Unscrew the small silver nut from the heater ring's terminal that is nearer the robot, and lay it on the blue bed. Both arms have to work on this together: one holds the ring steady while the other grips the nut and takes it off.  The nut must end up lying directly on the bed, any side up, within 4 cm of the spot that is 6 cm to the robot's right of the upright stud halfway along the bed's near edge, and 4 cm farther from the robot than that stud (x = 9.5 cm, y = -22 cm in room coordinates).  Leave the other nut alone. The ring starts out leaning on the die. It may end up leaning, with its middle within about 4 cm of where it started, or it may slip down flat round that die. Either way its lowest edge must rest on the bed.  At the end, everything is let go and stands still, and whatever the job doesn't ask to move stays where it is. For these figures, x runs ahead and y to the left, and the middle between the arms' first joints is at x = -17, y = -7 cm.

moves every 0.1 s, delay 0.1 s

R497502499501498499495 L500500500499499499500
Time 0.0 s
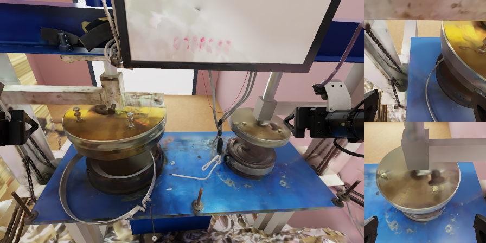C534 R585566351492553584600501509090 L408569336495555583600499507090

R493503498502496499495 L500501500499497498500
R481511493503493499487 L501503498497494496491
R470513490505491498489 L502505497497492494491
R462514488507489497494 L503506496496490493495
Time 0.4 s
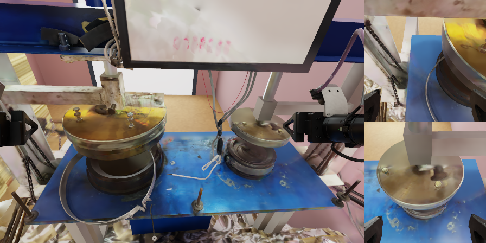C534 R582570349489554584599501512078 L409570336494557582600498509084

R464512489507492497493 L502509495496489492493
R468512490507496498493 L503512493496488492493
R470512492506498499500 L503514492496488492500
R472513492506500500493 L504517491495488492493
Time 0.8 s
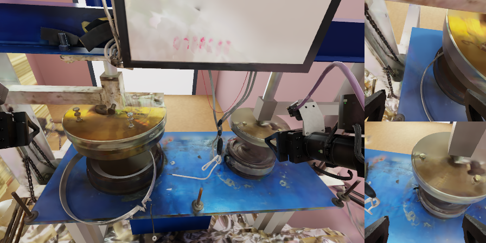C534 R567576343477550583596497528069 L410573335491561579598492517076

R473512493507502500493 L504518490495487492493
R474512493507503500500 L504520490495487492500
R475511494507504501494 L505522489495486492493
R476510495507505501494 L504522488496486492493
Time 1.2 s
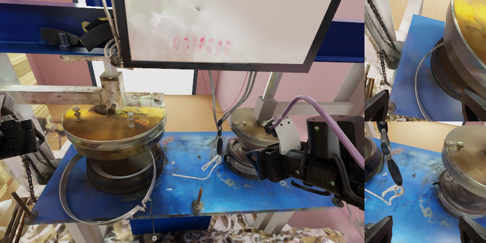C534 R554584338471550582593494537061 L414579332490566574596486526068

R476509496507505502500 L504522489496486492500
R475509496507505503494 L504522488496486492493
R474511497507506503494 L505522489496486492493
R472512496507505503500 L505523489496486492500
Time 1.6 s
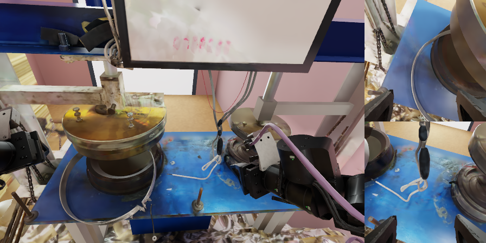C534 R543590333467548582591491541052 L417586329488571570591480536059

R471512496507505503494 L504524488496486493493
R470510496507504504494 L504524488496485493493
R469509496507504505500 L504524488496485493500
R468509494507503506494 L504524488496485493493
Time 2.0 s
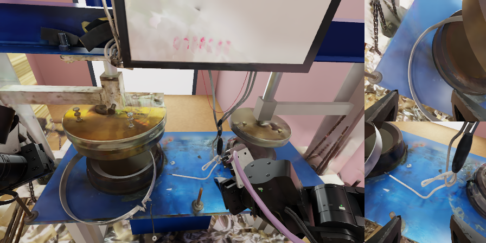C534 R532598330466547582589487544045 L420594326487575564586476545051

R467509494506502506494 L504525488496485493493
R466509493506502507500 L504525487496485493500
R465508493506502507494 L504525488496485493493
R464510491506501507494 L504524488496485493493
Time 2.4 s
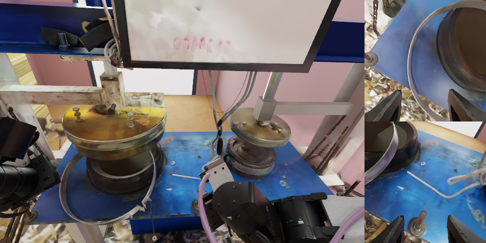C534 R521606326464545582587483547039 L424603322486580559579473555043

R464508492505501507500 L504524488496486493500
R463508492505500507493 L504524488496486493493
R461507491505500508493 L504525488496486494493
R457503491505499509500 L504524490496486494500
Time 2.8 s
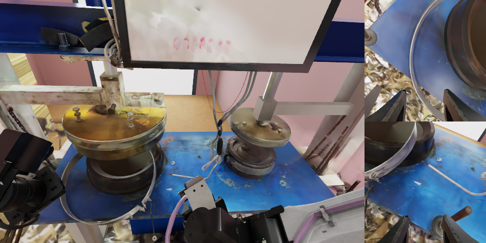C534 R511615322463544581584480550030 L426610319487583554571470564034

R455502490505499509494 L504523491496486494500
R455503490505499509494 L504522493497485494500
R456504490505499508500 L504521494497486494500
R458507490505498507500 L504520495497486493500
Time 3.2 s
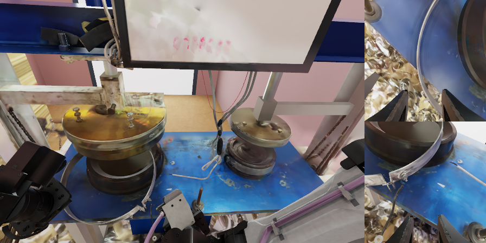C534 R499621318458542581582479553022 L429618316487587547561470573032

R460507491505498506500 L502517496497487494500
R463506492505498505500 L503515496498489494500
R469503493505498504500 L504512497498491494500
R474501495504498504500 L503510497498492495500
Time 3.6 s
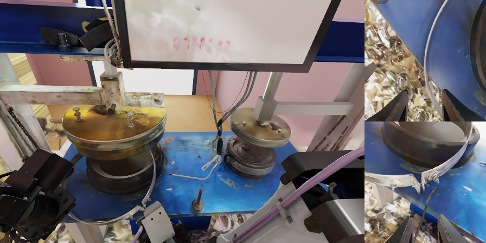C534 R487626314454539580580480556022 L430623314487590543551469580032

R479501496504498503500 L503508498498493496500
R482502497504498502500 L502508498498495497500
R484502497504498501500 L501507498498496497500
R486502497504498501500 L500506498498496498500
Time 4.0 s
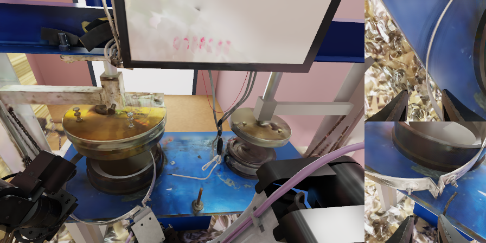C534 R482629313452537579579480558022 L431625314489591541545468583032

R486501497503498501500 L500506497498496498500
R489500497503499501500 L499505497498497499500
R489500497503498501500 L499504497498497499500
R489502498503497501500 L499504497498497499500
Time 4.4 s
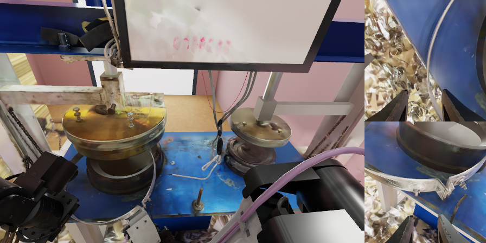C534 R480630313450536579578479559022 L432627314490591539543469584032

R490503499503497501500 L498505497498497499500
R491502499 L498504498498497499500
R492500499 L498503498
R494499499 L498502498
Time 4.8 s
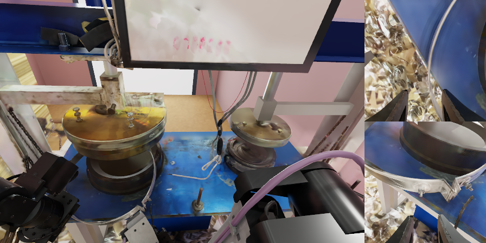C534 R478631313449534579577478560022 L432627314490592538542469585032

R495499499 L498501498
R495500499 L498501498
R495501499 L498501499
R496501499 L498501498
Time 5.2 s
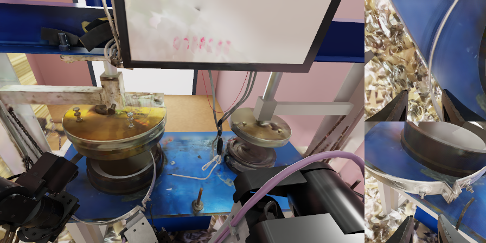C534 R478631313448533579577478560022 L432627314490592538541469586032

R497500499 L499501498
R498499499
hold
hold
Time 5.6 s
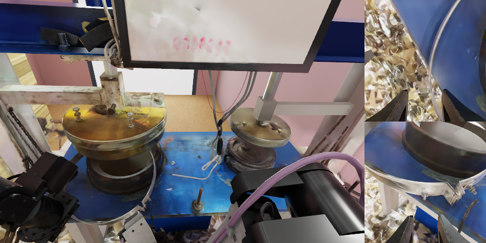C534 R477631313448533579577478560022 L432628314490592538540469586032

hold
hold
hold
hold
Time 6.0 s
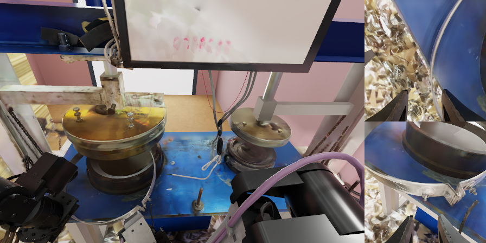C534 R477630313448533579577478560022 L431628314490592537540470586032

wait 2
R500501501 L501502504
L502505507
R499501503 L503511511500499500495
R498501504 L505515516501499500495
R497501505 L505517517
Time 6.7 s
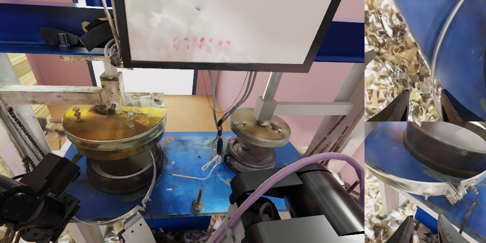C534 R477631312447533578576478561022 L432630314489593535540472587029

R498501506 L504514517505500498500
R499500505 L503508516506500498500
R499500507 L503506515506500498500
R499500508 L503505514504500499500
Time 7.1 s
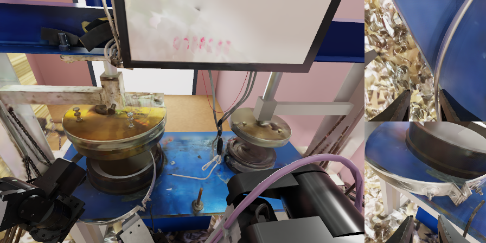C534 R476631312447533578576478562022 L432636316488593534540473588028

R499500508 L502505511503500499500
R499500508 L501503509503500499500
R499500508 L501502508503500499500
R498500509 L501502507502501499495
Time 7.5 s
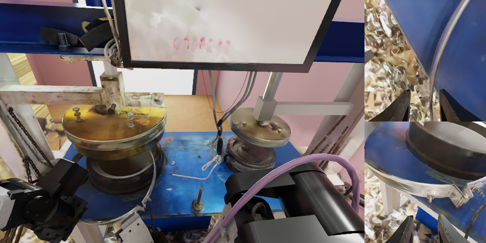C534 R475632313447533578576478562022 L432638318489593535539472588028

R498500509 L501501506502501499495
R498500509500500500500 L501500505502501500485
R499500508 L501499504502501500488
R499500508 L501499504501501500482
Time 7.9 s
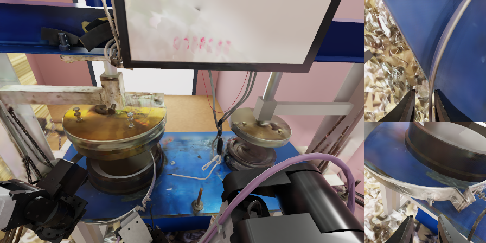C534 R474632314447534578575478562022 L432638318489593536539471588015

R499501507 L501499504501501500488
R500500506
R500500506
R501499506
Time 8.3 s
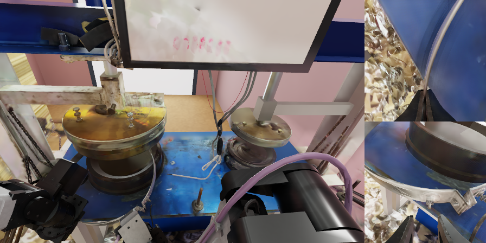C534 R474633315446534577575477562022 L433638319489592537539469587002

R501499506
R501499506
R501499504
R500500502
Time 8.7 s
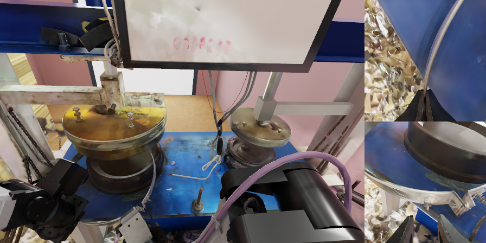C534 R474632316447534578575478562022 L433638319489592537539470587002

hold
hold
R499502504
R497503506
R497504507
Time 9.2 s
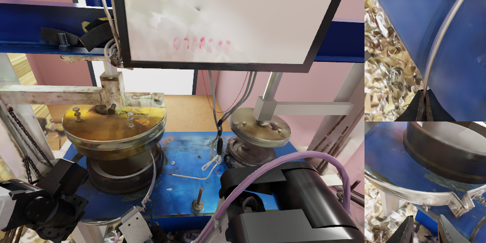C534 R474633317447534578576478561022 L433638319489592537539470587002

R496504506
R496503505
R495503506
R496501504
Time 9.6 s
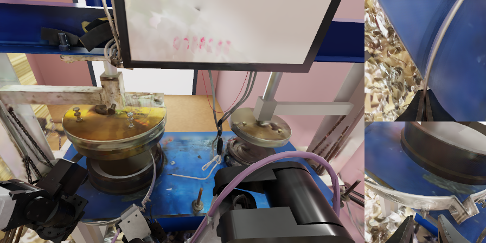C534 R473634319447534578576478561022 L433638319489592537539470587002

R497501503
R497501502
R498501502
R499501501
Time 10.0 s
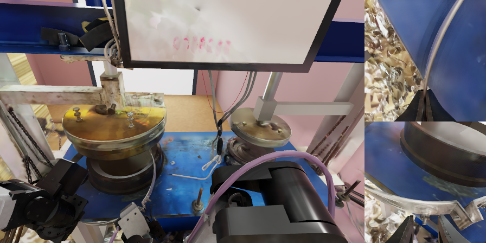C534 R472634320447534578576478561022 L433638319489592537539470587002

hold
hold
hold
R500500500500500500478
R500500500500500500478
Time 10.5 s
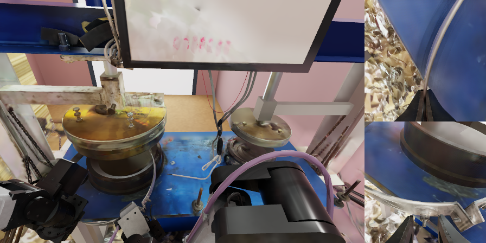C534 R472635321447534578576478561015 L433638319489592537539470587002

R500500500500500500493
R500500500500500500493
R500500500500500500493
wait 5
R500500500503500496493
R500500500507500491493
R500500500511500485493
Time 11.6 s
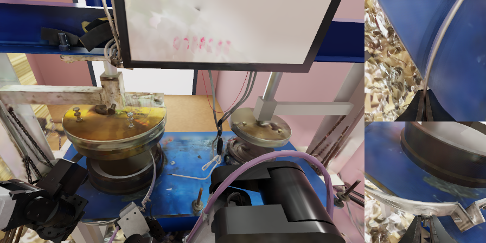C534 R472635321447534578575477562008 L433638319489592537539470587002

R501500501515501481493
R501500502517501478493
R502499501518501476494
R502499501518500475493
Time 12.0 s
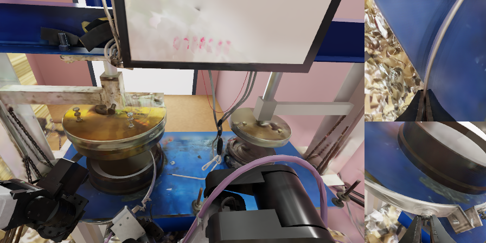C534 R472635321452531582570457557008 L432638320489592538539469587002

R502499501518500475493
R502499501518500475494
R502499501519500475493
R502498501519500475493
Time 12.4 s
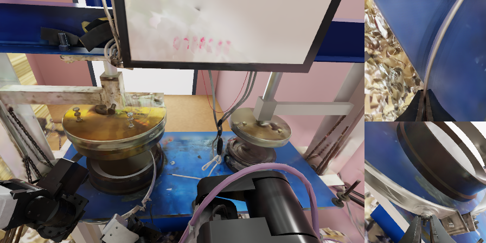C534 R472634321458526587558434548008 L432638320489592538539469587002

R502498500519500474493
R501498500519500473494
R501498501519500473493
R501498501519500473494
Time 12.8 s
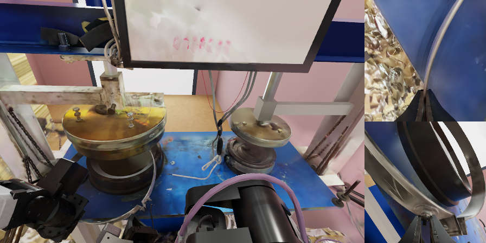C534 R472634321463519591543417535008 L432638320489592538539469587002

R501498500519500472493
R501498499517500474493
R501497499516500475493
R501498498511499481493
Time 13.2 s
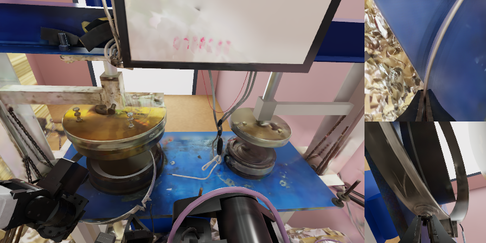C534 R472634321467511594525405520008 L433638320489592537539469587002

R502498497507499486494
R503499494504499492493
R505499493502500496494
R506499494
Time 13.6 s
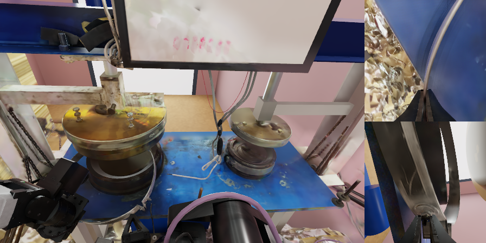C534 R472634321468508594512402513008 L433638320490592537539469587002

R507500492
R509500489
R509500490
R509500491
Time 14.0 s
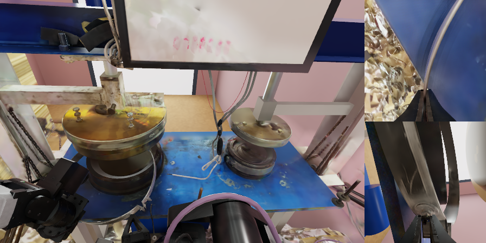C534 R472634320467508594511401513008 L433638319490592537539470587002

R507499494
R506498497
R506498497
R504498497
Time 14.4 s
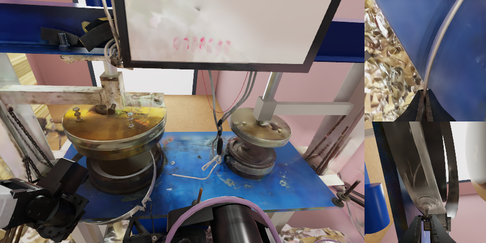C534 R473635319468508594510401512008 L433638319489592537539470587002

R502497498
R500496499
R500497500
R499496500
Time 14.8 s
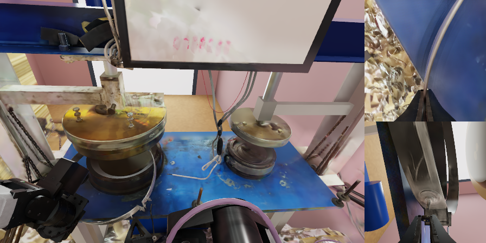C534 R474635318468508594509401512008 L433638319489592537539470587002

R498496500
R499496500
R499497500
hold
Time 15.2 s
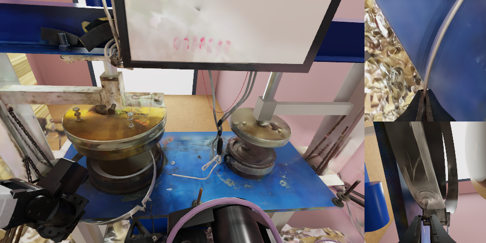C534 R474634318468508595511401512008 L433638319489592537539470587002

hold
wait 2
R500498500498501501494 L499500500500500500514
R501496499496502503494 L500500500500500500512
R505485502490505506494 L500500500500500500521
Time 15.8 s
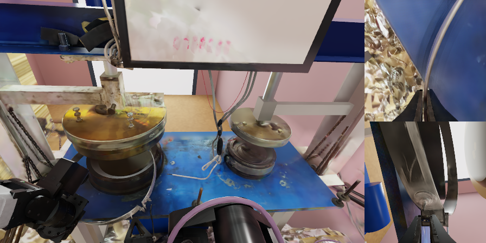C534 R474633318468508595512402513008 L432638319489593536540471587009

R511477505486508508494 L501499503502498499512
R517471509484509509494 L501499504502498498509
R523474514484509507494 L501499504503498498500
R524484515485508503494 L501499504502498498500
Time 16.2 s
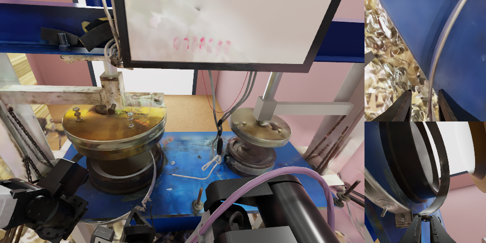C534 R475621319471515595528407523008 L432638318489593535542472587026

R526488518485508501493 L501497503502498499500
R527486517485507502494 L500496500
R528481517485507503493 L500495499
R521487512488505502494 L500495499
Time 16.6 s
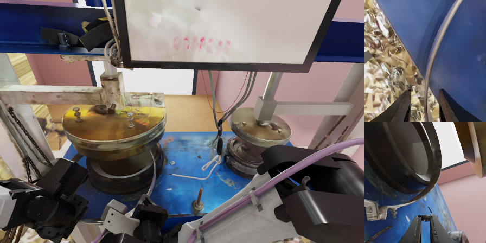C534 R483612324477526594538413533008 L433638319490592537540470586026

R524489512489505502494 L499492496
R528491512488504503494 L499487495
R534486515487505504494 L500482494
R529490512489505503494 L501484497
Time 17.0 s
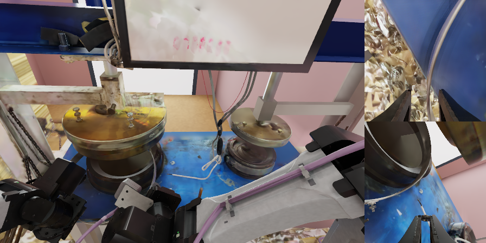C534 R490604328480533592547421539008 L432636318490592537539469587026

R532497510489504502494 L500485495
R536506509487504501494 L499485493
R544505511486505503494 L500481493
R534502509489504503494 L500484495
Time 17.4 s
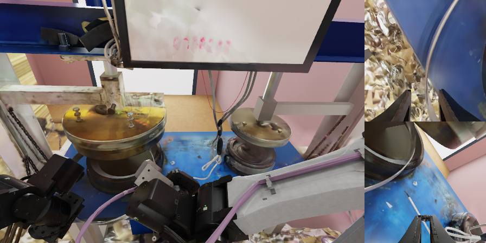C534 R500599332482540590556429543008 L433631317491592537539469587026

R533508506489503504494 L499484495
R535517505488503503494 L498484493
R544521506486504504494 L498481493
R533515505489503503494 L498484495
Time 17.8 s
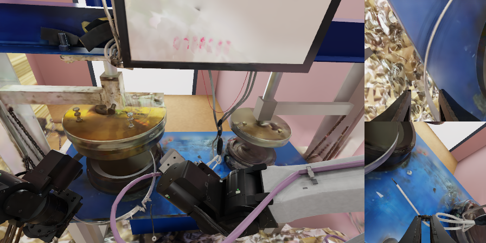C534 R512599335483547587564438546008 L434627315491592537539469587026

R529519502489502505494 L497487495
R529526501488502506494 L497488495
R536533502487503507494 L498486496
R525523502490502506494 L499487498
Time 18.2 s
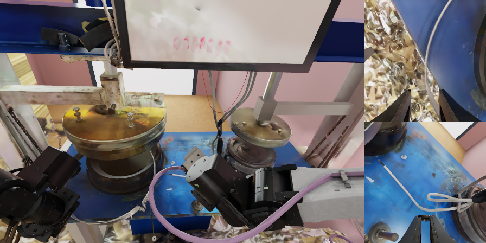C534 R524603336484553583571448548008 L433624314491593537539470587026

R517525501491501508494 L498490498
R515530501490500510494 L498492498
R521539501489501511494 L498492499
R514529502491501509494 L498491500
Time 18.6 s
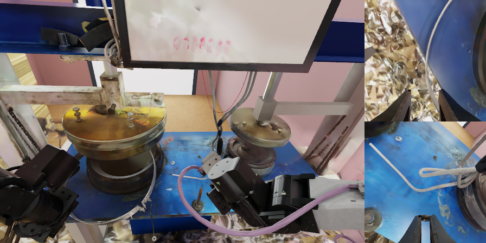C534 R533612337483559579577457548008 L433622313491593536539470587026

R504528502492499511494 L498492501
R500532503492499513494 L499493501
R504541504491500514494 L499494502
R501533503492500511494 L499494502
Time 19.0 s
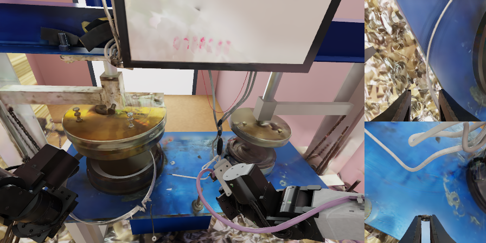C534 R539622337480564574582469548008 L433622312491593536539470587026

R492526504494498513494 L499494502
R485519507496498514494 L499495502
R488521507495499514494 L499497501
R489519506495499512494
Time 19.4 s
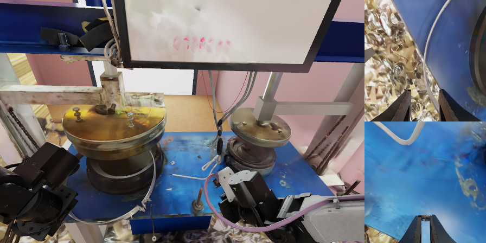C534 R541633338476568570585480549008 L433620313490592537539470587026

R489511505497498511494
R489508505498498510494
R490508504498498509494
R492510503497498507494
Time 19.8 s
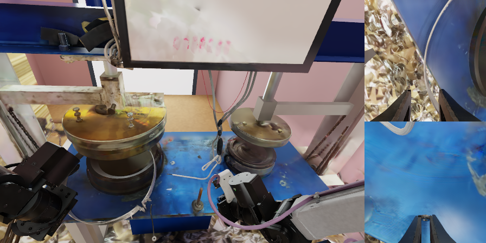C534 R539637339470568567587489549008 L433620313489592537539470587026

R493510503497498506494
R493510503497499506494
R494509502497499506494
R495509501497499506494
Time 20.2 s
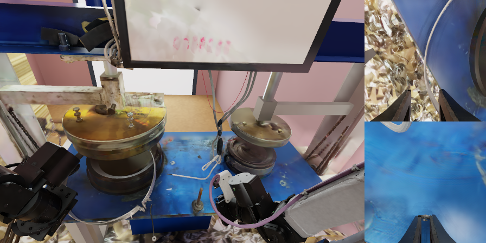C534 R538640340467567566587495549008 L433620313489592537539470587026

R497506501498499504494
R498505500498498503494
R499505499498498501494
R500506499
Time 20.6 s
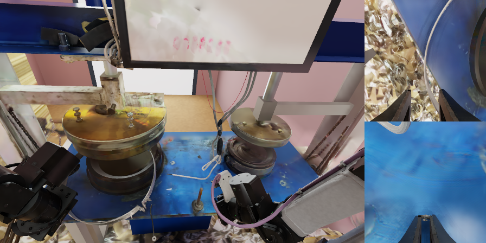C534 R537640340464566566587499549008 L433620313489592537539470587026

R500506498
R500506498
R500505498
R500505498
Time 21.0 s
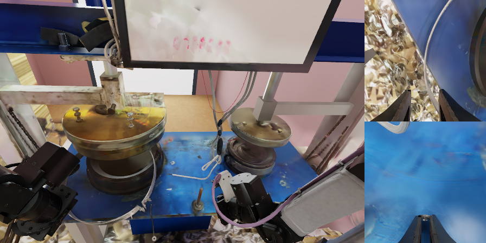C534 R537640340463566565587500549008 L433620313489592537539470587026

R501505498
R502504498
R502504497
R502504497
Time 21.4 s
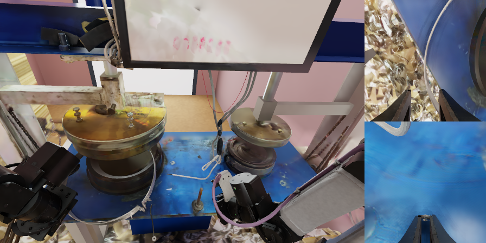C534 R536640341462566565587501549008 L433620313489592537539470587026

R503504497
R502504497
R502504497
R502504497
R502504497498500499514
R502504498498500499512
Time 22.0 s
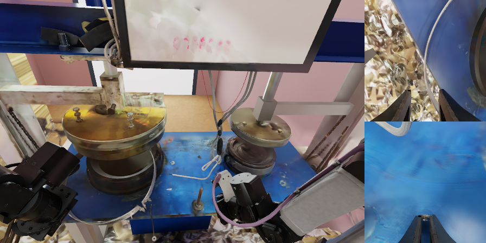C534 R536640341462566565587500550008 L433620313489592537539470587026

R501503498498500499509
R500503497
R500503497
R501503497
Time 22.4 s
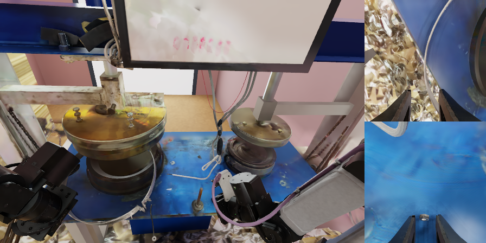C534 R537640341463566566587500549019 L433620313489592537539470587026

R501500496
R502497494
R505488490
R507481487
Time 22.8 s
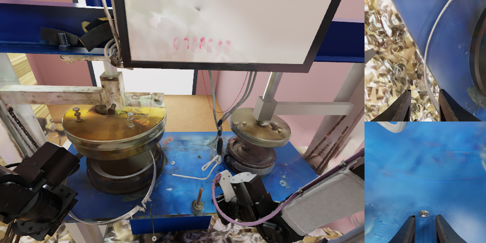C534 R537640340464568564587500549019 L433620313489592537539470587026

R508470485501500501504
R508465483
R507473485
R506480490
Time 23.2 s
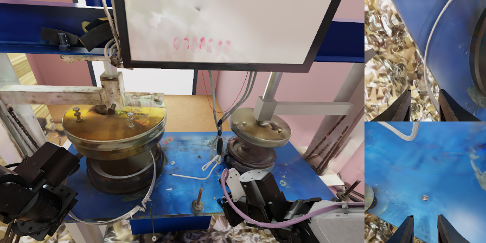C534 R540632335462567564586500551022 L433620313489592537539470587026

R503487498
R499488504502503502500
R496486508504503504500
R492481512507503506500
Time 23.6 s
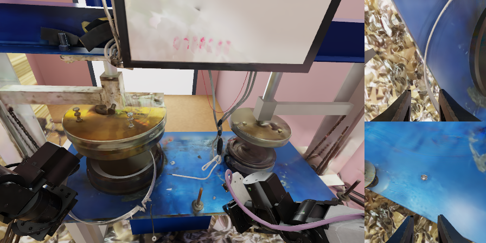C534 R543633330465573559586499552022 L433620313489592537539470587026

R491479513508503506500
R490478514509503507500
R491479514508503507500
R493483512507502506500
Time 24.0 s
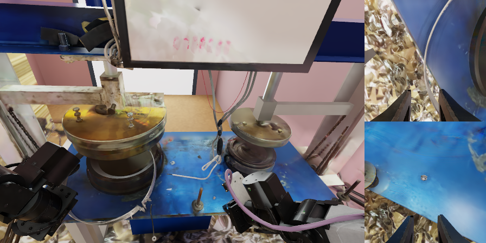C534 R543631330465572560586499551022 L433620313489592537539470587026

R495489508505501504500
R497493505503500502500
R498497503
hold
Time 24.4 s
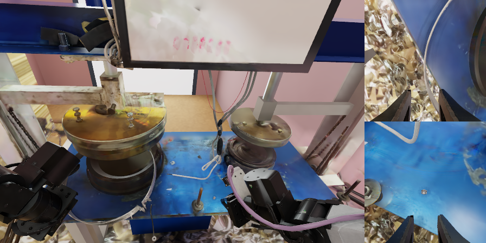C534 R541628333463568564587500550022 L433620313489592537539470587026

hold
R501502499
R501502499
R501502499
R501502498
R500502498
R500502498
R501502499
hold
R500502499
R500502498
R500501498
hold
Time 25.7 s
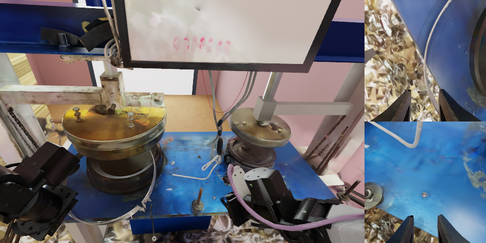C534 R541627333463567565587500550022 L433620313489592537539470587026

hold
hold
hold
hold
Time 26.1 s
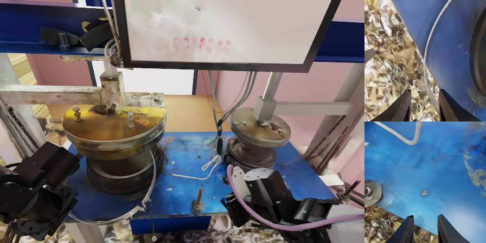C534 R541628333463568564587500550022 L433620313489592537539470587026

hold
hold
hold
hold
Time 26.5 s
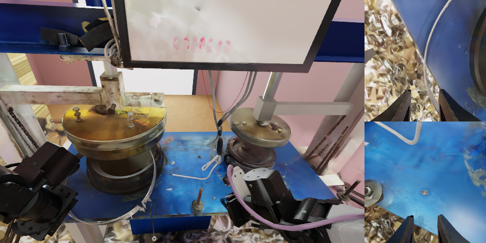C534 R541628333463568564587500550022 L433620313489592537539470587026

hold
hold
hold
hold
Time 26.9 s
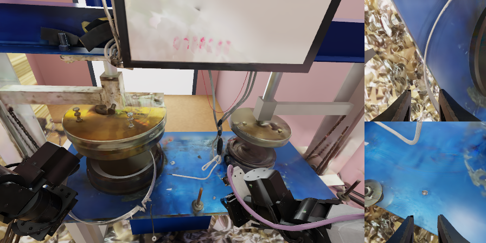C534 R541628333463568564587500550022 L433620313489592537539470587026

hold
hold
hold
hold
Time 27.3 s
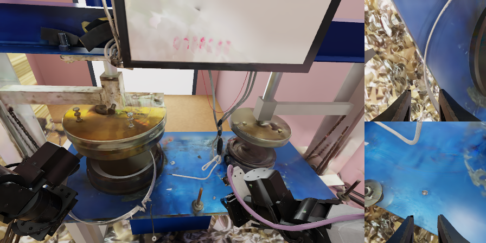C534 R541628333463568564587500550022 L433620313489592537539470587026

done
